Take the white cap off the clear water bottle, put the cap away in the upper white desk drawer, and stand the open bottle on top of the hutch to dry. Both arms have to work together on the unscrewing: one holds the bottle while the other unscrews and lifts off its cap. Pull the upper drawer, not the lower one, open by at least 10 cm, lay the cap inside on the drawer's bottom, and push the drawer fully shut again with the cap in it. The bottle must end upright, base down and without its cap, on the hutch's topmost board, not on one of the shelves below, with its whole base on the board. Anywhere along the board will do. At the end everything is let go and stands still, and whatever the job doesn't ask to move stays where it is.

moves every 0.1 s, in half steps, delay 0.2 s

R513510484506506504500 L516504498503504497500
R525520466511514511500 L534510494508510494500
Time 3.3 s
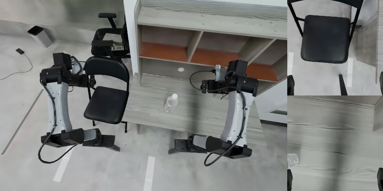C563 R591651343504588548600497497098 L415650350507587549600497491098

R545534436523526519500 L564518488515518489500
R554530421536530524500 L586516484521522483500
R556532416544532527500 L602512486528526478500
R554530426548528528500 L606510490531528476500
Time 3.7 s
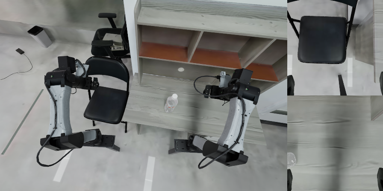C563 R597658335505587549598504483098 L420654348511586549599496485098

R549532436550522527500 L611512495532528474500
R548532439549518525500 L610510498532526474500
R547532437551516524500 L610508500532526472500
R547534431553516523500 L608504500533526471500
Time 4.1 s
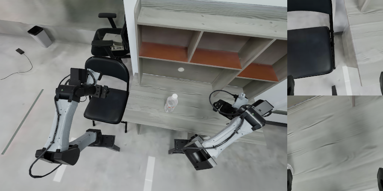C563 R610667317509578562587524456098 L436659343527579555594490467098

R547538426554518525500 L609502502533526471500
R549540425555522523500 L610500500533526471500
R553542430554526521500 L611498501533524469500
R555540434553530519500 L607496503535522470500
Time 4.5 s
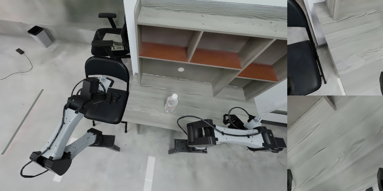C563 R623677300513565574569547446098 L453666340545568558585485450098

R562546442552534520500 L606494504535520470500
R568550446550538522500 L606490504537520469500
R573556452546542522500 L606486504536520468500
R578560454544544523500 L606484506536522466500
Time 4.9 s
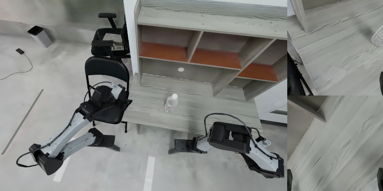C563 R633688287520550584549569448098 L470673337562556554573483434098

R579564461543546525500 L608486505536522466500
R580568464544548527500 L609484502537524465500
R578568470542548528500 L610478498537524465500
R577566472541546526500 L609472496538526462500
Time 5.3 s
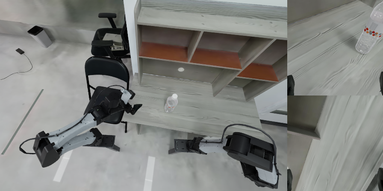C563 R644701279532537587528584454098 L486679334575543549560485422098

R574558474538542523500 L610468493540526462500
R568550476536538520500 L608468490540528462500
R562542478533534517500 L605466487540528462500
R559536480530530514500 L597462483538528462500
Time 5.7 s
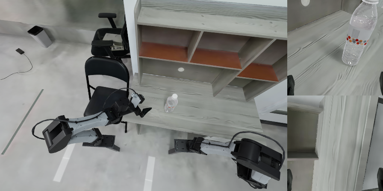C563 R653714275546530584505593463098 L502686333585531543548488413098

R553528482526524511500 L578454485535524464500
R550524486525520507500 L564446486532522467500
R537508491519512503500 L543434493525514472500
R523496497514504498500 L528438495520510476500
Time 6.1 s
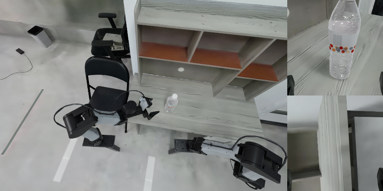C563 R660723272556527578490596475098 L515691331592519534536494407098

R512486502509500496500 L515450494515508483500
R505488507507498497500 L510466494511506489500
R501490508507496497500 L511476495508506492500
R498492510507496497500 L509480496506504493500
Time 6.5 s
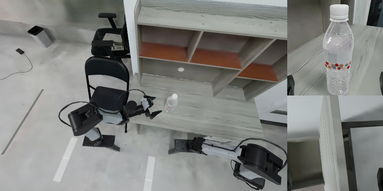C563 R664724270560524576487597479098 L518686331594508532533497405098

R495494509506496498500 L509484496505504496500
R496498506 L506490498
R496502506 L504496498
R497504503
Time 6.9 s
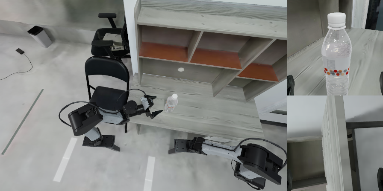C563 R664723271560522577489598481098 L519684331595505531531499405098

R498502501
R500502500
hold
hold
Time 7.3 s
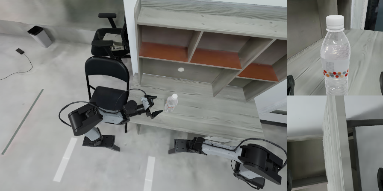C563 R664723271559521578489598482098 L520683331595505530530499405098

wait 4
R498502520500494500500 L518520506
R494504542500488500500 L538536512
R492502564500480500500 L559552521
R492502575500476500500 L566554524
R494500574500476500500 L567532526503496492500
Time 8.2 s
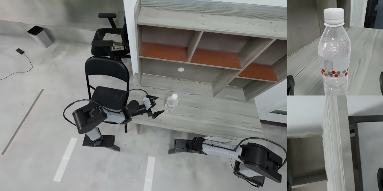C563 R663723275556521580490598482098 L523688332595507529529499404098

R491500573500476500500 L566514529505496491500
R490500569500478500500 L562496528504494490500
R488502566500478500500 L555492529503494492500
R487504557500480500500 L548496526502494495500
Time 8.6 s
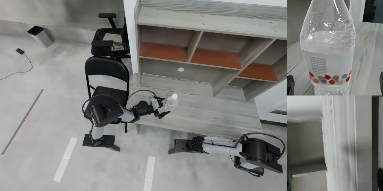C563 R662723288543521588492598480098 L535696335596508527527499404098

R488506550500484500500 L542504524
R492506534499488498500 L525512518499494503500
R495506519499494498500 L509518511497494503500
R495524509492500508500 L498520505495494504492
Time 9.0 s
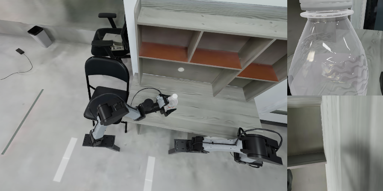C563 R659724299532521592494598480098 L544693338596503528528500404098

R491540504486504514500 L496518506497496503492
R487558499477506523500 L498518505497496503484
R481572495468508528500 L498518505497496503484
R478588483456512534500 L496516506497496503484
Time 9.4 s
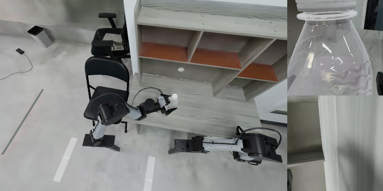C563 R658726301530522593494598479098 L545694339596503528528500404088

R473604472441518540500 L497510503497496503484
R472614458433520541500 L498504501498498501484
R468622444430524544500 L497502499498500501484
R462618436428522541500 L499500498500500500484
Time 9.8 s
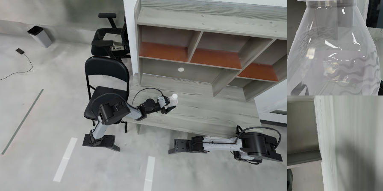C563 R658726301530528591492596474097 L545696339595505530530500405063

R457614429424520540500 L499500498500500500484
R451610425416520542500 L499500498500500500484
R445606421411516541500 L499500498500500500492
R447596420413516536500 L499500498500500500492
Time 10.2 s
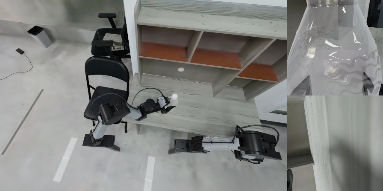C563 R658727300531539587489592463097 L545696339595505530530500405059

R449586419419514529500 L499500498500500500492
R454574415430514520500
R461562410442516511500
R466552397453518507500
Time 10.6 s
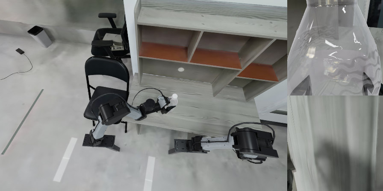C563 R658729296534558574486581443097 L545696339595505530530500405059

R470544387460520502500
R471540378463520500500
R469538374464518498500
R469540372462516496500
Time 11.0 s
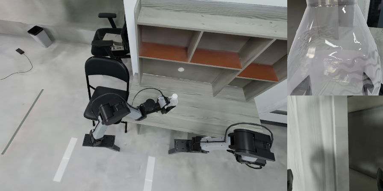C563 R656730286542563566486576436097 L545696339595505530530500405059

R467542373457516496500
R469542379453514496500
R471540384451512497500
R477538397454510498500
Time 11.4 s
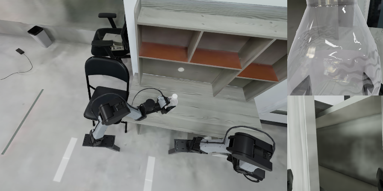C563 R654730271552562558486574434097 L545696339595505530530500405059

R479536409455508501500
R485532426460506504500
R488528440465504504500
R489506463471504508500
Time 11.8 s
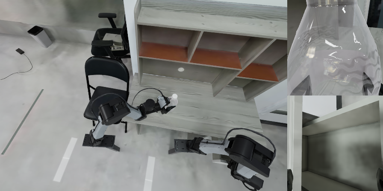C563 R652730261559563551489568428097 L545696339595505530530500405059

R488486481476504510500
R491458493477504512500
R493434505480504510500
R496432517486504508500
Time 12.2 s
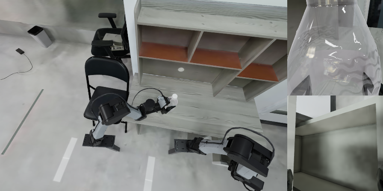C563 R651730258559567545489562422097 L545696339595505530530500405059

R498442516489506509500
R500464504493508509500
R500480494495508509500
R502486484495508504500
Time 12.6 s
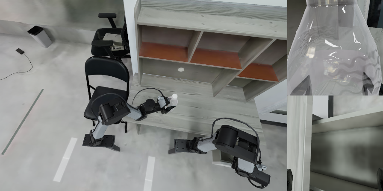C563 R651721262557571542490557418097 L545696339595505530530500405059

R504486483494508502500
R508484484494506500500
R508484484493506499500
R509484485492504497500
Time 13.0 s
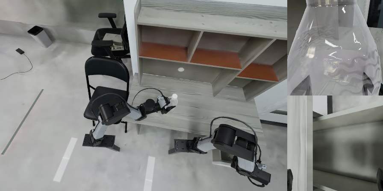C563 R650721263555572541486557419097 L545696339595505530530500405059

R506488489495502498500
R503494492
R501500497
hold
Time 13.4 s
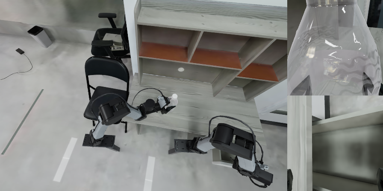C563 R651719261556573538485554417097 L545696339595505530530500405059

R498504501
hold
hold
R499502503
R499502503
R499502503
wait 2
R487486516497498503500 L498494501
R476468530496494506500 L498486501
R457434553491490510492 L499476503503500501490
R441410572487486516492 L499466507505500502490
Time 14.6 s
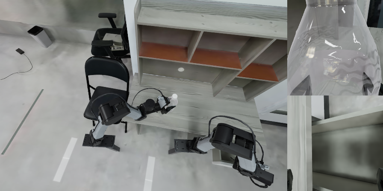C563 R651718262555574538485554417097 L545696339595506530530500405059

R429394584485484521489 L497456514513500501490
R418390588486486528493 L496448521520498502490
R404400587487490536490 L496448526529498503490
R393408586486492540493 L494448533536498502490
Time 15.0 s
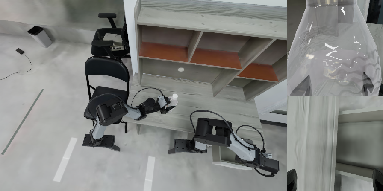C563 R645702274550578538494547412086 L544695339595510530530501405059

R382416581487494542491 L494450542539498501490
R376420577486496540494 L494452544540498503490
R368428572488498540491 L498448542542498502490
R363434568489502537494 L499446539541498500490
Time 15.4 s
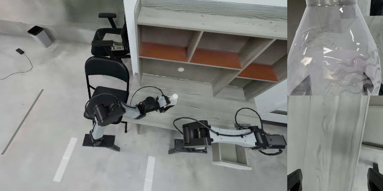C563 R632683291536585538502540408074 L542695341594514532530513406059

R359442561491506536493 L499446535540500498490
R359446557492508534495 L499446535538500497490
R367454549493512531493 L500446532533500495490
R375460543494516528500 L503444529527500493490
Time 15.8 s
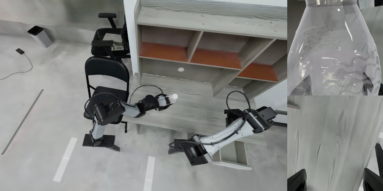C563 R612671307518590539509538408065 L541695345593516534529528408059

R382464545496520526494 L506446524522500491490
R387462551497522523500 L506446519520500490490
R389460557498524522494 L506446519514500488490
R391460565500524520500 L505446517514500488490
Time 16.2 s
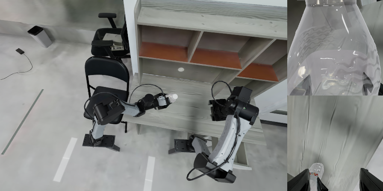C563 R588663317502592539513538409057 L541695347592516535528536411059

R392466564499522518495 L505446517512500486490
R392470562499520518500 L504452516512500486490
R399478555500516515500 L504460509509500490490
R401482554504512514500 L503472503506502493490
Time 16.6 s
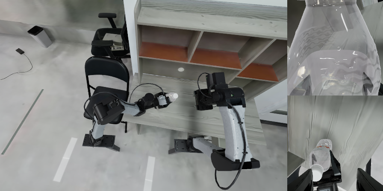C563 R566657327490593535512536408051 L541693348592514536528538412059

R421488544502510510500 L502484499
R438490539503508507500 L500492500
R470490526506510504500
R490492517507510501500 L500504500
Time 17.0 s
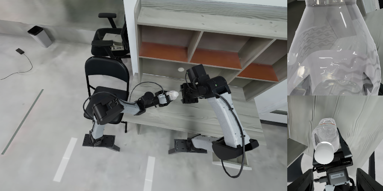C563 R550656334483593532511534407050 L542688349593509535529540413059

R502492510506510500500 L500506500
R506494508506508498500 L500504500
R506494508506506498500 L500504500
R506494508506504498500 L500504500
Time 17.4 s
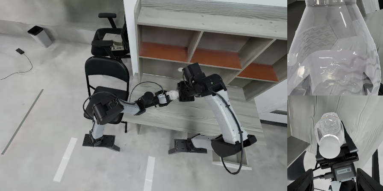C563 R547656336481593533508535406050 L541688349593509535529540413059

R503494507506504498500 L500504500
R502494506 L500504500
R502496504 L500504500
R501496502 L500504500
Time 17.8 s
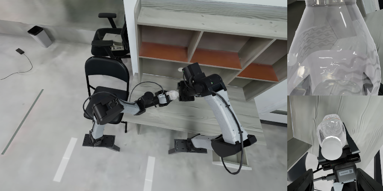C563 R547655336483592534506536407050 L541688349593509535529540413059

L500504500
L500504500
L500504500
R499520507 L500504500
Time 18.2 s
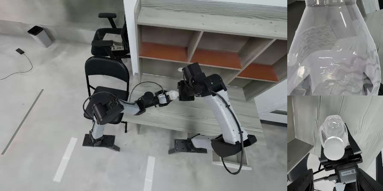C563 R547655337484592536506537407050 L541688349593509535529540413059

R499540518
R497558523
R494564526
R492554527
R493544525
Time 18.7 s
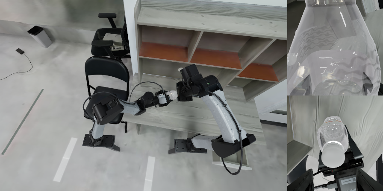C563 R546661339484592535506536407050 L541688349593509535529540413059

R496528517
R499516509
R502510504501496502460
R502510499498498501460
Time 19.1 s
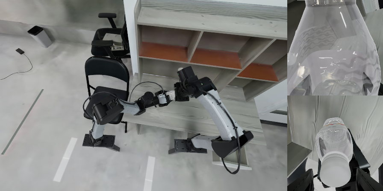C563 R545666342484592536506537407050 L541688349593509535529540413059

R504510500500498500468 L501502497
R504508500499498498470 L502502495
R504506500499498498470 L502500495
R503504501499498498470 L500498496
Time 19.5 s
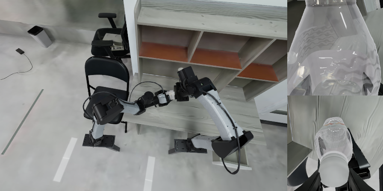C563 R545667342483592536506537407031 L541689350593510536530540413059

R503504501507454480490
R503504501517410463490
R502502499523374447490
R502502499527356439490
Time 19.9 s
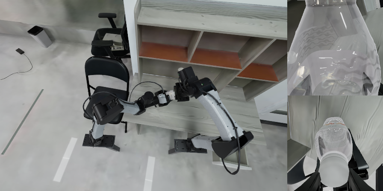C563 R545667342482592536517538409031 L541689350593510536529540413059

R503502501530348436490 L501496497
R503500501530344436490
R503500501531342435490 L501498497
R501500502531340433490 L501498497
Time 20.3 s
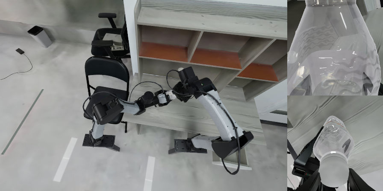C563 R545667342482592535577535447031 L541689350593510536530540413059

R501500502531340433490 L500498496
R499500503531340433490 L502496495
R499500503531338433490 L504492494
R497500503531338435490 L507490495
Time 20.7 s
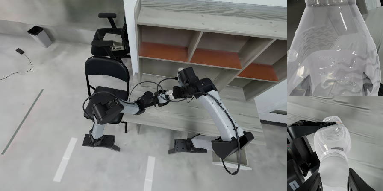C563 R546667341483592536597509523031 L540690350592511537530540413059

R494500502530338436490 L507490495
R494500502530338436490 L505490496
R494500500530338436490 L505490496
R492502501527338435490 L505490496
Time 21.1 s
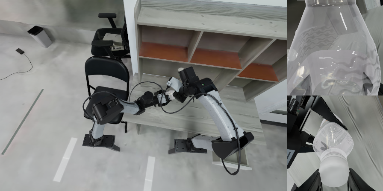C563 R546667341483592536551476583031 L540690350592511536529539413059

R491502499527338435490 L506490498
R491502499527338435490 L504490498
R492498497518382454490 L503494501
R494494496510426472490
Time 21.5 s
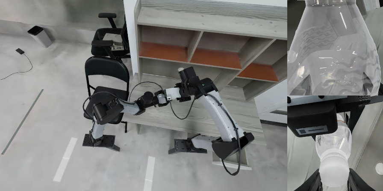C563 R547667342483591537470460586031 L541689349593510536529540413059

R494484492503462486490 L500498504
R497476488498482494490
R499468483497492497490
R500468480493496499490 L497510503
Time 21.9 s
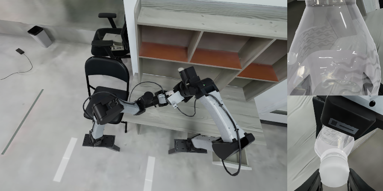C563 R547665341483591538434461564031 L541688349593508535529540413059

R499480483493498499490 L495522504496496506490
R499490487493500499490 L492528506495496509490
R498500490494500500490 L493528505495496509490
R496500491494502500490 L492528506495496509490
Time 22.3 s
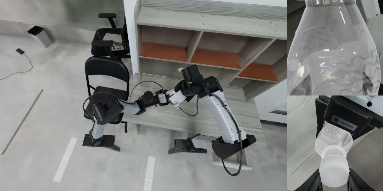C563 R547660340483591538431461562031 L542685349594505535530541414059

R496500491494502500490 L493526505494496507490
R496500491494502500490 L493524505496496506490
R498500494494502502490 L493520505496496506490
R496498495 L495514504
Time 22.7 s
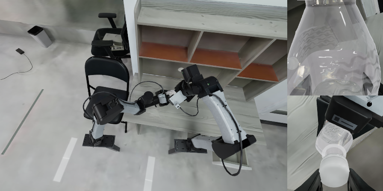C563 R548660340483591537431462562031 L542686349594506534529540413059

R497500497 L497510503
R495498498 L497504503
R496500500
R496500500
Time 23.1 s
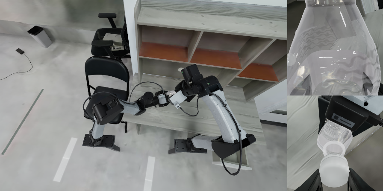C563 R548660339484592536432463563031 L541688349593509535528540413059

hold
hold
hold
hold
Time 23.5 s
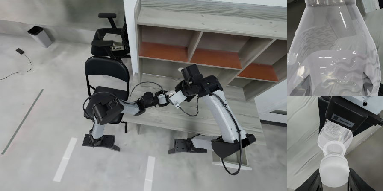C563 R548660339484592536432463564031 L541689349593509535529540413059

hold
hold
hold
R514500496499516503490
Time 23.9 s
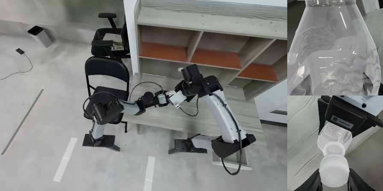C563 R548660339483592536432463564031 L541689349593509535529540413059

R529500492496534506490
R558500482495564513490
R584500474492590516490
R603502461491608519490
R608506457489618520490
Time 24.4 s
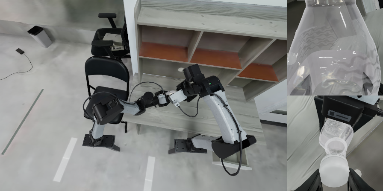C563 R551660338485592537446461575031 L541689349593509535529540413059

R609516450490622522490
R610524446490624522490
R608532438491622521490
R607534434496620521490
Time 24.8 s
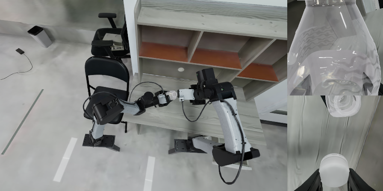C563 R566660333495592539500461592031 L541689349593509535529540413059

R604536433498618520490 L501476502497502497490
R602536434500616520490 L502452504494502496490
R599536435500614520490 L502424506489504494490
R594540435500612520490 L504392509488504492490
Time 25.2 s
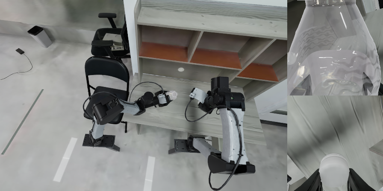C563 R583665324508593535559467574031 L541689349593510535529539413059

R592540436500610520490 L505370513488506488490
R589538437502606521490 L503372512486506488490
R588536442504606520490 L499388509482508492490
R587538444504604520490 L499402507481510497490
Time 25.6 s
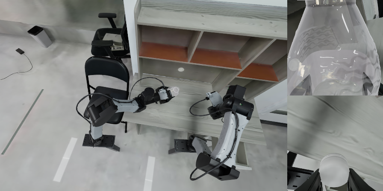C563 R600670313518595526594475525031 L542676350594508534530533411059

R585546445504602520490 L499404507480510498490
R585552445504602520490 L498400505481510497490
R581558440505600517490 L496396502481510495490
R582564438505598517490 L496394500481510495490
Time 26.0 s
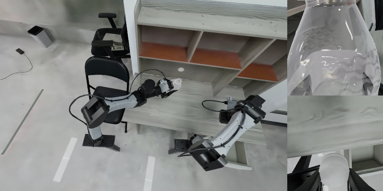C563 R614676303520597514594486468031 L543661353595507532529525408059

R578572433504596516490 L494392500481508495490
R577578431504594516490 L492390501481508495490
R572586429504590514490 L492390501481508495490
R571590427501588513490 L491392499481510495490
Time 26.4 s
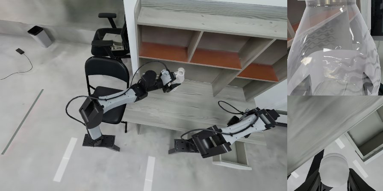C563 R627686292513599505566495425031 L544647354596506529528515405059

R568596424501586513490 L491396499481510495490
R570598423500584511490 L492406501480510498490
R561606429499576509490 L496432502481508501490
R554614436499568507490 L502458506480508504490
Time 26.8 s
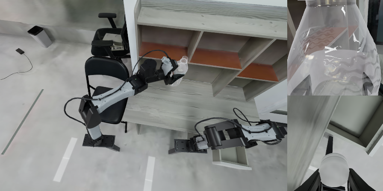C563 R637701280504600501524500403031 L543628355597502526526508404059

R537624454498552505490 L504498505482506508490
R527630467498538501490 L505520507487506510490
R518630480497522497490 L502524506490504508490
R514626488498512494490 L502516506494504507490
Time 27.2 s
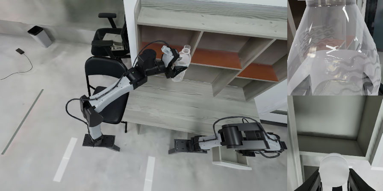C563 R645720271498600501491501400031 L543617355597501524524501403059

R516624491497506493490 L502508504
R516624491496504491490 L500502504
R514620492496502491490
R513616490496502491490
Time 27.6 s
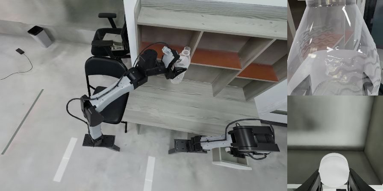C563 R645740270495600501485501401031 L543620356597505523523499403059

R514592492496500491490
R511572491497500493490
R510552492497500493490
R503546492
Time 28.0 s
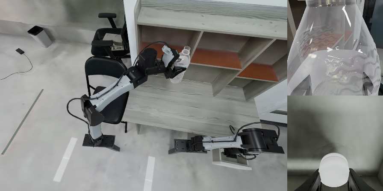C563 R646757270497600501484501401031 L543619356597506522522498402059

R497532493
R492520492
R486514493497500503518
R486514493497500503518
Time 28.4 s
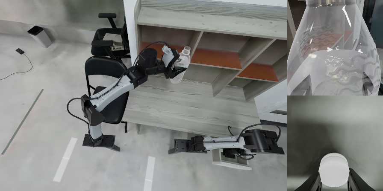C563 R648763270500600501485501401031 L543620356597506522522498402059

R486514493497500503517
R484510494
R482508494
R485504495
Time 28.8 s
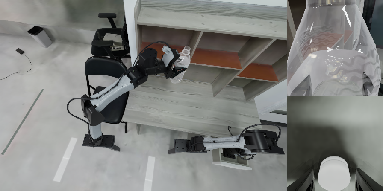C563 R648763270501600501484501401048 L543620356597506522522498402059

R490474496
R495444498
R500398494499500498500
R507358491501500493500
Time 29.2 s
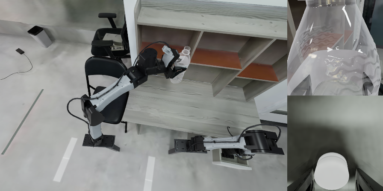C563 R646764269499600501484501401048 L543620356597506522522498402059

R508340482504500490500
R499342477510498492500
R492372482509498496500
R494398490509496496500
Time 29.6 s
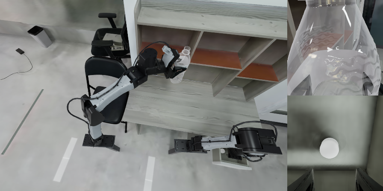C563 R648744267505600501482502402048 L543620356597506522522498402059

R490438502508494499500
R492462508507494501500
R499474509506494500500
R509474505503496497500
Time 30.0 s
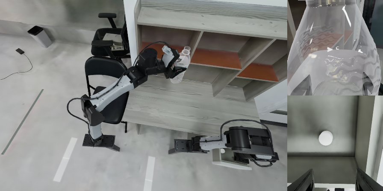C563 R647732263506600503482505402048 L543620356597506522522498402059

R515476505501496493500
R517476504501496493500
R515478505501498493500
R510482502501498493500
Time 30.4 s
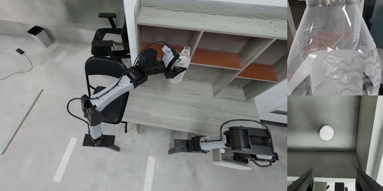C563 R646731264504600505483505402048 L543620356597506522522498402059

R505490502
hold
hold
R498504501
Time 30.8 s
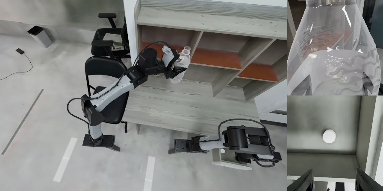C563 R648728264508600505484507402048 L543620356597506522522498402059

R497504499
R497504499
R497504499
R498504501
R496504502
R496504502
R496504500
R491504478506502498492
R488504455512502493492
R482504421521504483479
R485500400525502472483
R488498392531498465475
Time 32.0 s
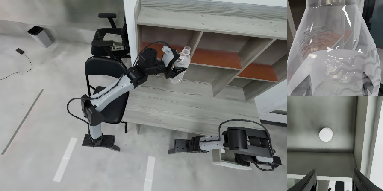C563 R645729260508599509481511402038 L543620356597506522522498402059

R494498392533494460484
R502530421537490459483
R510558446539490458491
R517582489538490460500
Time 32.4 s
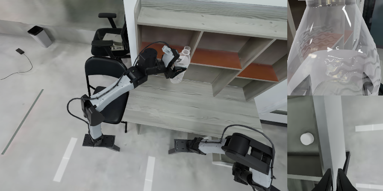C563 R640730239523595522474528407005 L543620356597506522522498402059

R524592512534494462500
R534580529528496464500
R530570542528500469500
R529544553524500475500
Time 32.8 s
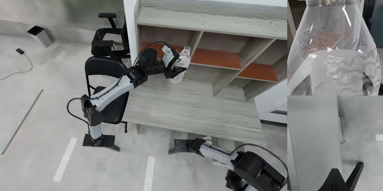C563 R639744235536584540480549415000 L543620356597506522522498402059

R528524556520502481500
R527508565520500485500
R529504575521500489500
R524506590528500495500
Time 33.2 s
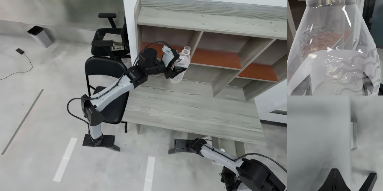C563 R642752242543576548485558420000 L543620356597506522522498402059

R521504613536498498500
R518502627542496502500
R517498629545496503500
R515498626545496503500
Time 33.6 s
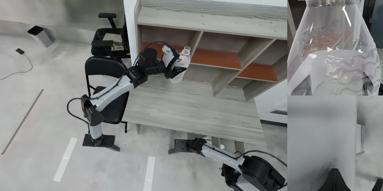C563 R646753252545573552489563423000 L543620356597506522522498402059

R514496622543498504500
R513496620541498505500
R513496620542498506500
R512494608539500505500
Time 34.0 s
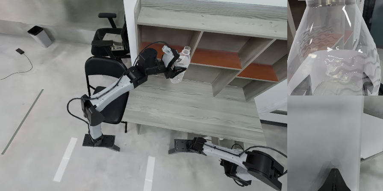C563 R649754269542565564492572432000 L543620356597506522522498402059

R509494594535500505500
R507492575529502503500
R507490564525502503500
R504490557524502501500
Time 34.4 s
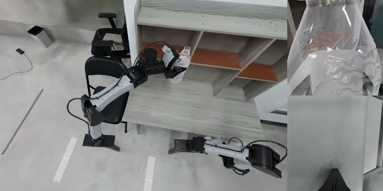C563 R651754283539558572491580440000 L543620356597506522522498402059

R505490554522500500500
R502490542519500499500
R500490530517498499500
R498490520514498498500
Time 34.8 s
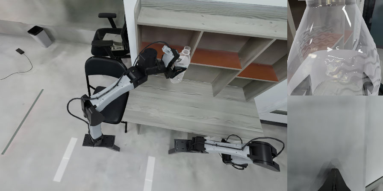C563 R652754289540554574489583445000 L543620356597506522522498402059

R498490520514496498500
R498490520512494497500
R498490520512494497500
R498490520511494495500
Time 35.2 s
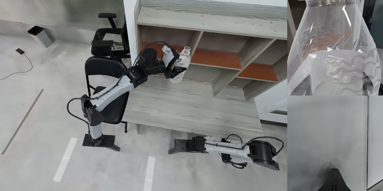C563 R652754290541554574487583446000 L543620356597506522522498402059

R498490520511494495500
R498490520511492495500
R498490520511492495500
R498490520511492495500
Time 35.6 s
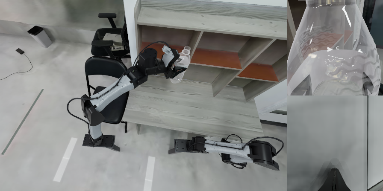C563 R652754290541554574487583447000 L543620356597506522522498402059

R498490520511492495500
R498490520511492495500
R498490520510492498500
R498490520510492498500
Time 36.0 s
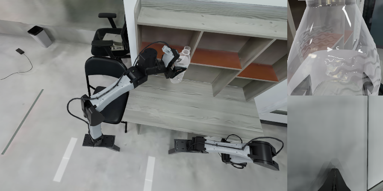C563 R652754290541553574487584447000 L543620356597506522522498402059

R493480499507494497500
R490472476503494497500
R482456442495496498500
R479448409487500499500
R477422393476504499514
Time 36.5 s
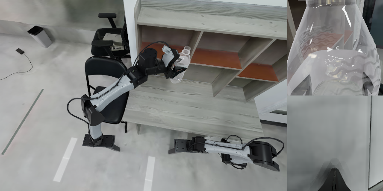C563 R651753289540551576489585449000 L543620356597506522522498402059

R465408400473502503507
R449382445473500509510
R446368479475500513500
R436366514480496508514
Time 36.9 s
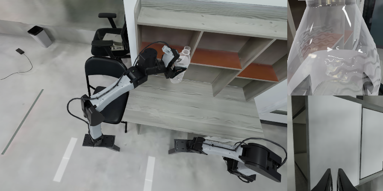C563 R652738274547553570493582443009 L543620356597506522522498402059

R424374531485494506510
R409398557493484499516
R400416572496476491511
R397428586500468478516
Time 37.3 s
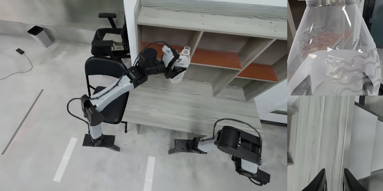C563 R647712275550555567503576436024 L543620356597506522522498402059

R398430592502462469510
R401428595504460462516
R405426594504458457511
R407424593506460456516
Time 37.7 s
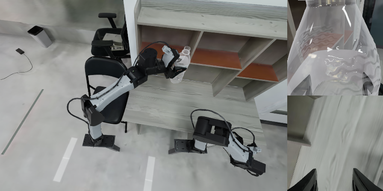C563 R634698289546547575526574438044 L543620356597506522522498402059

R410426591506460456510
R411428589506462456516
R419428586506464458511
R428428582507468460515
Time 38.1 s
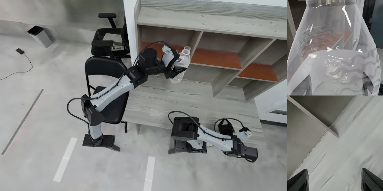C563 R620684306536532587562562452064 L543620356597506522522498402059

R441426577507472460510
R451426570509480464513
R462422566512488460508
R464422558521492461510
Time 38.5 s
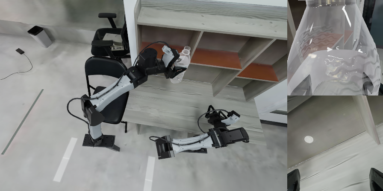C563 R601672321511520597587545481082 L543620356597506522522498402059

R465418556528494462506
R462416548534494466507
R456414546540494470500
R456418540543492478500
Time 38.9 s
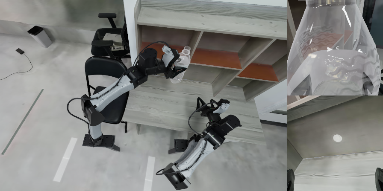C563 R584662332486511598595530510094 L543620356597506522522498402059

R453422539546492485500
R449422534548490491500
R441418531552488494500
R444414528553488497500
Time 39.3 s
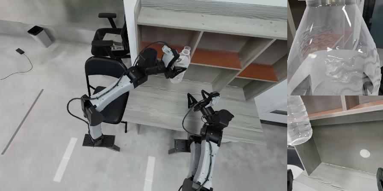C563 R568654338463498593591518537097 L543620356597506522522498402058

R446410527555488501500
R466416523551496503500
R481424517545502505500
R508434508537512506500
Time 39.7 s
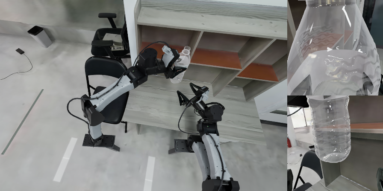C563 R552648342443485580580508559097 L543620356597506522522498402058

R522444502528518506500
R533454501522522506500
R532466504514522507500
R533470506512522508500
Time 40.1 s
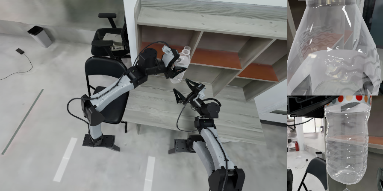C563 R547644343437476574576501565097 L543620356597506522522498402058

R534474508509522507500
R532478508509520507500
R525486509504516505500
R519494509502514504500
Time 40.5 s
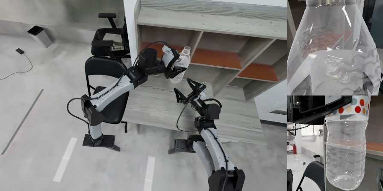C563 R548641343440472575578499563097 L543620356597506522522498402058

R514500507499510503500
R509502505
R502506504
R499506503
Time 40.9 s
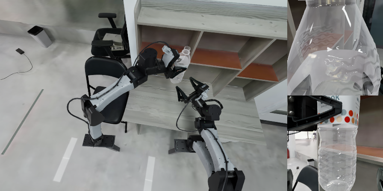C563 R551639343445469578582499558097 L543620356597506522522498402058

R499506503
R498506501
R498504501
R497504499
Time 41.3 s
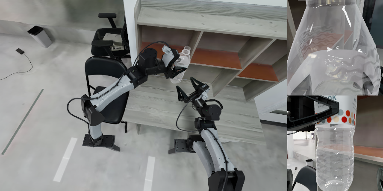C563 R551639344446469578582500557097 L543620356597506522522498402058

hold
hold
hold
hold
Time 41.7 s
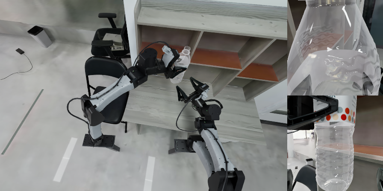C563 R551640344446470579582500557097 L543620356597506522522498402058

R485492517
R472486536
R461472553
R459458563
R469446556512506502500
R474436548517508504500
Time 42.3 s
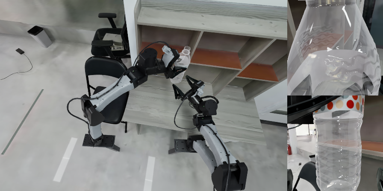C563 R546642350443475578580502560097 L543620356597506522522498402058

R488442529517508504493
R497454514514506503493
R503462503512506504486
R503464501510504504486
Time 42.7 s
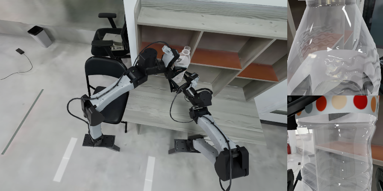C563 R541640357443475579581502559093 L543620356597506522522498402058

R502464499510504504486
R502464499510502504486
R502470499510502502486
R499480498507500501486
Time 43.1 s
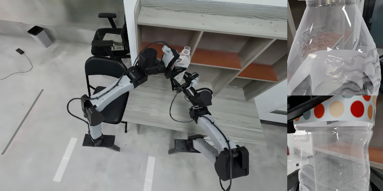C563 R542638358445474579582501557073 L543619356597506522522498402058

R496484495507498501486
R496484495505498502486
R496484495505498502486 L502504499
R498486494505498502493 L502504499
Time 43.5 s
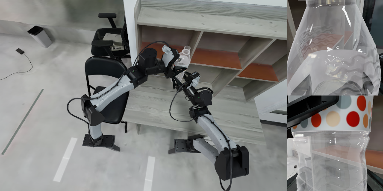C563 R542637358446473580583501556064 L543619356597505522522499402058

R498486494504498500493 L502504499
R498488494504498500493 L500506500
R498490494 L500508500
R498492494 L502508499498500501532
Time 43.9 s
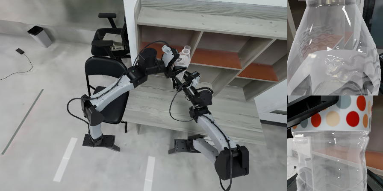C563 R542636358446472579583500556064 L543619356597505522522499402058

R498492494 L502510499498500501532
L500510500498500501520
R504522505493500499490 L501508502
R504532509488502498490
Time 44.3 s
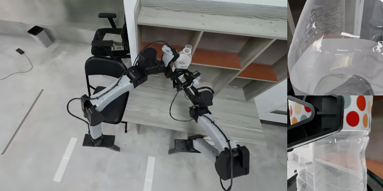C563 R541632357445467577582498558064 L543619356597505522522499402089

R504532509488502498490 L499494498
R502532510487502499490 L478494494
R504530509488502498490 L456494488
R503526507491502499490 L421490477
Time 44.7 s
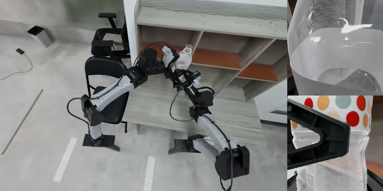C563 R541631357445466576581497558064 L543621356597506522522499402089

R502516504494502500490 L391466472506500493500
R514488503496506502490 L374452463509500490500
R525462503500512500490 L376452456510502487500
R544424501503524501490 L384472451511504489500
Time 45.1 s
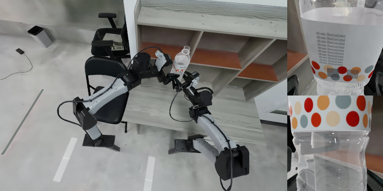C563 R541635357444471578581500558064 L532626354597511524524495403089

R559388501504532500490 L391496452508506492500
R569370499506538500490 L396508454507506495500
R575374503502542499490 L401508455507508495500
R575390508497542497490 L420500459508508494500
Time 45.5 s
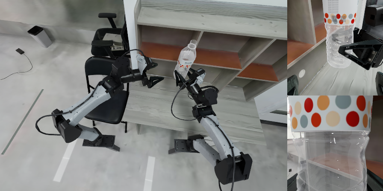C563 R547625357452470583587500550064 L512625348596508525526496403089

R577400513492542497490 L439494463508508494500
R577402513492544497490 L468488474508508494500
R576404516490544498490 L487490484507508497500
R573412515490542498490 L496488491506506498500
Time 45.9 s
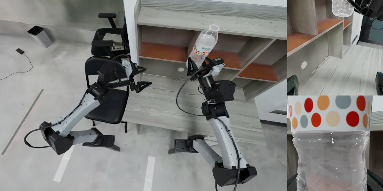C563 R558603356469467589595500532064 L499628344597507525525496403089

R573418513490540498490 L497490493506504498500
R559438512492534497490 L496490495506502498500
R546454511492528497490 L496490495506502498500
R528482510492518497490 L497492497
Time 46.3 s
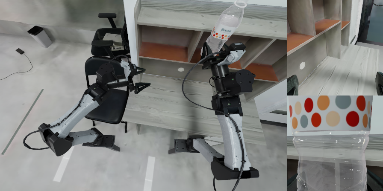C563 R568586357487467594599500514064 L499627342597506523523496403089

R519494509495512498490 L497494497
R511498506497508497490 L497494497
R508492503 L497496497
R505488502
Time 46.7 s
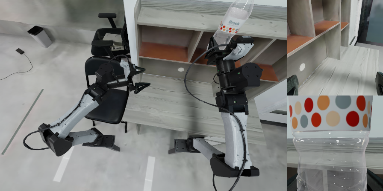C563 R572583358494471596600501506064 L498627342597505523523497403089

R504484500505504496490
R504484498506502498490
R501488497 L501504502
R501490497
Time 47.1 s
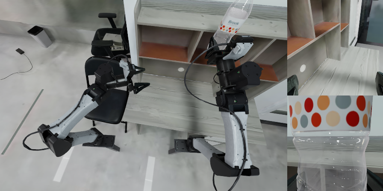C563 R572584358496472596600500504064 L498626342597504522523498403089

R499490498
R499492498
R499494498
hold
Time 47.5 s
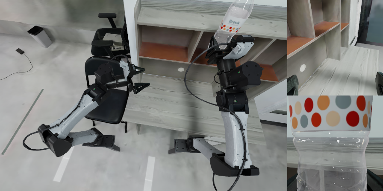C563 R572583358496472596600499504064 L498626342597504522523498403089

hold
hold
hold
hold
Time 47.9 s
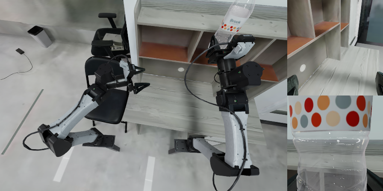C563 R573582358496470595600499504064 L498626342597504522523498403089

R505482511
R507462523498502501490
R513438542498504501490
R515436557496504500490
R521464582491506499490
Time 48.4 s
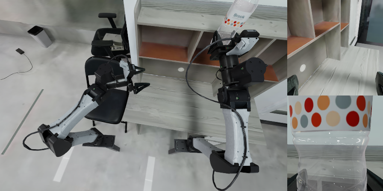C563 R574576360497468595600499503064 L498626342597504522523498403089

R524496600487506501490
R524526616485506500490
R527536621485506500490
R527530617489506500490
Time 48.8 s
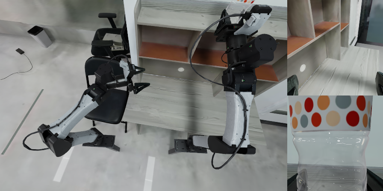C563 R577565372501465594600499498064 L498626342597504522523498403089

R526520610494506500490
R521528582
R516540560
R510542530
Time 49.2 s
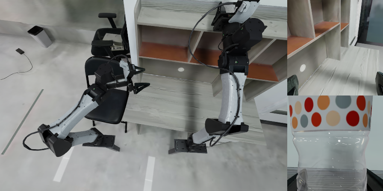C563 R581569391504469595600499495064 L498626342597504522523498403089

R504536516
R500524504
R500510494
R498512496496500500535
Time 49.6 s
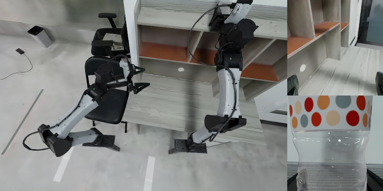C563 R583575397505470595600499494064 L498626342597504522523498403089

R499512498496500500535
R499512498496500500523
R499512498
R499510498
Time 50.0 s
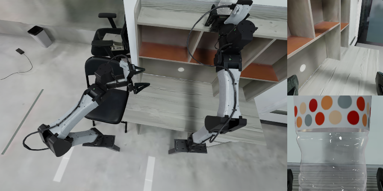C563 R583575397505469595600499494097 L498626342597504522523498403089

R500510500
R497508477
R497506451
R494504418
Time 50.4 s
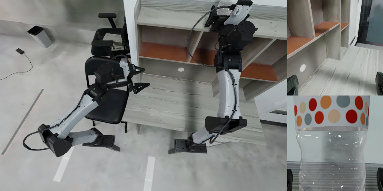C563 R583575396505469595600499494097 L498626342597504522523498403089

R494496396
R493486384
R492482382
R493488405
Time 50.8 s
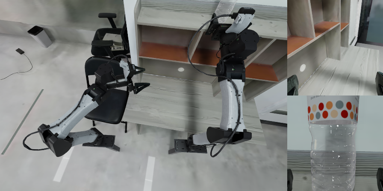C563 R582577383505472596600498494097 L498626342597504522523498403089

R496500434
R499512477494500502500
R500520506493500503500
R501522519493500503500
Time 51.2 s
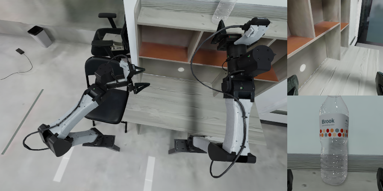C563 R581572365505467594600498494097 L498626342597504522523498403089

R501518519493500503500
R502512516
R502508514
R501504513
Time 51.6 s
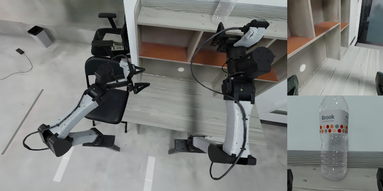C563 R581574365506469595600498494097 L498626342597504522523498403089

R501502508
R501496502
R500490496
R500490494
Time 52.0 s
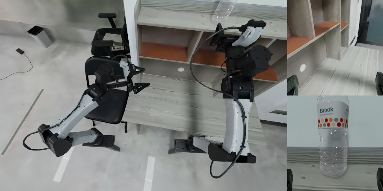C563 R582576367506472596600499493097 L498626342597504522523498403089

R500490496
R499496498
hold
hold
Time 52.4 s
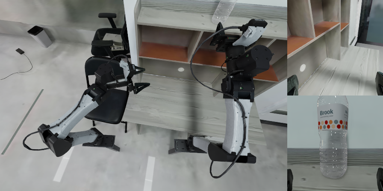C563 R582575366506471596600499493097 L498626342597504522523498403089

hold
hold
hold
hold
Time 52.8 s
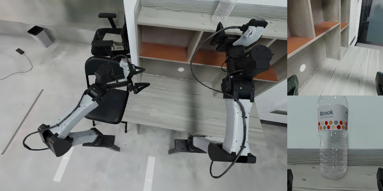C563 R582575366506471596600499493097 L498626342597504522523498403089

hold
hold
hold
hold
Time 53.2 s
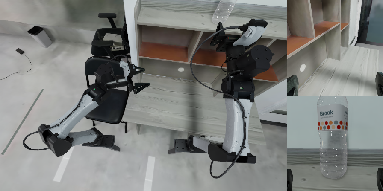C563 R582575366506471596600499493097 L498626342597504522523498403089

hold
hold
hold
hold
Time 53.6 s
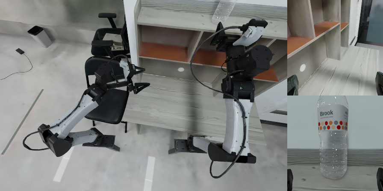C563 R582575366506471595600499493097 L498626342597504522523498403089

done
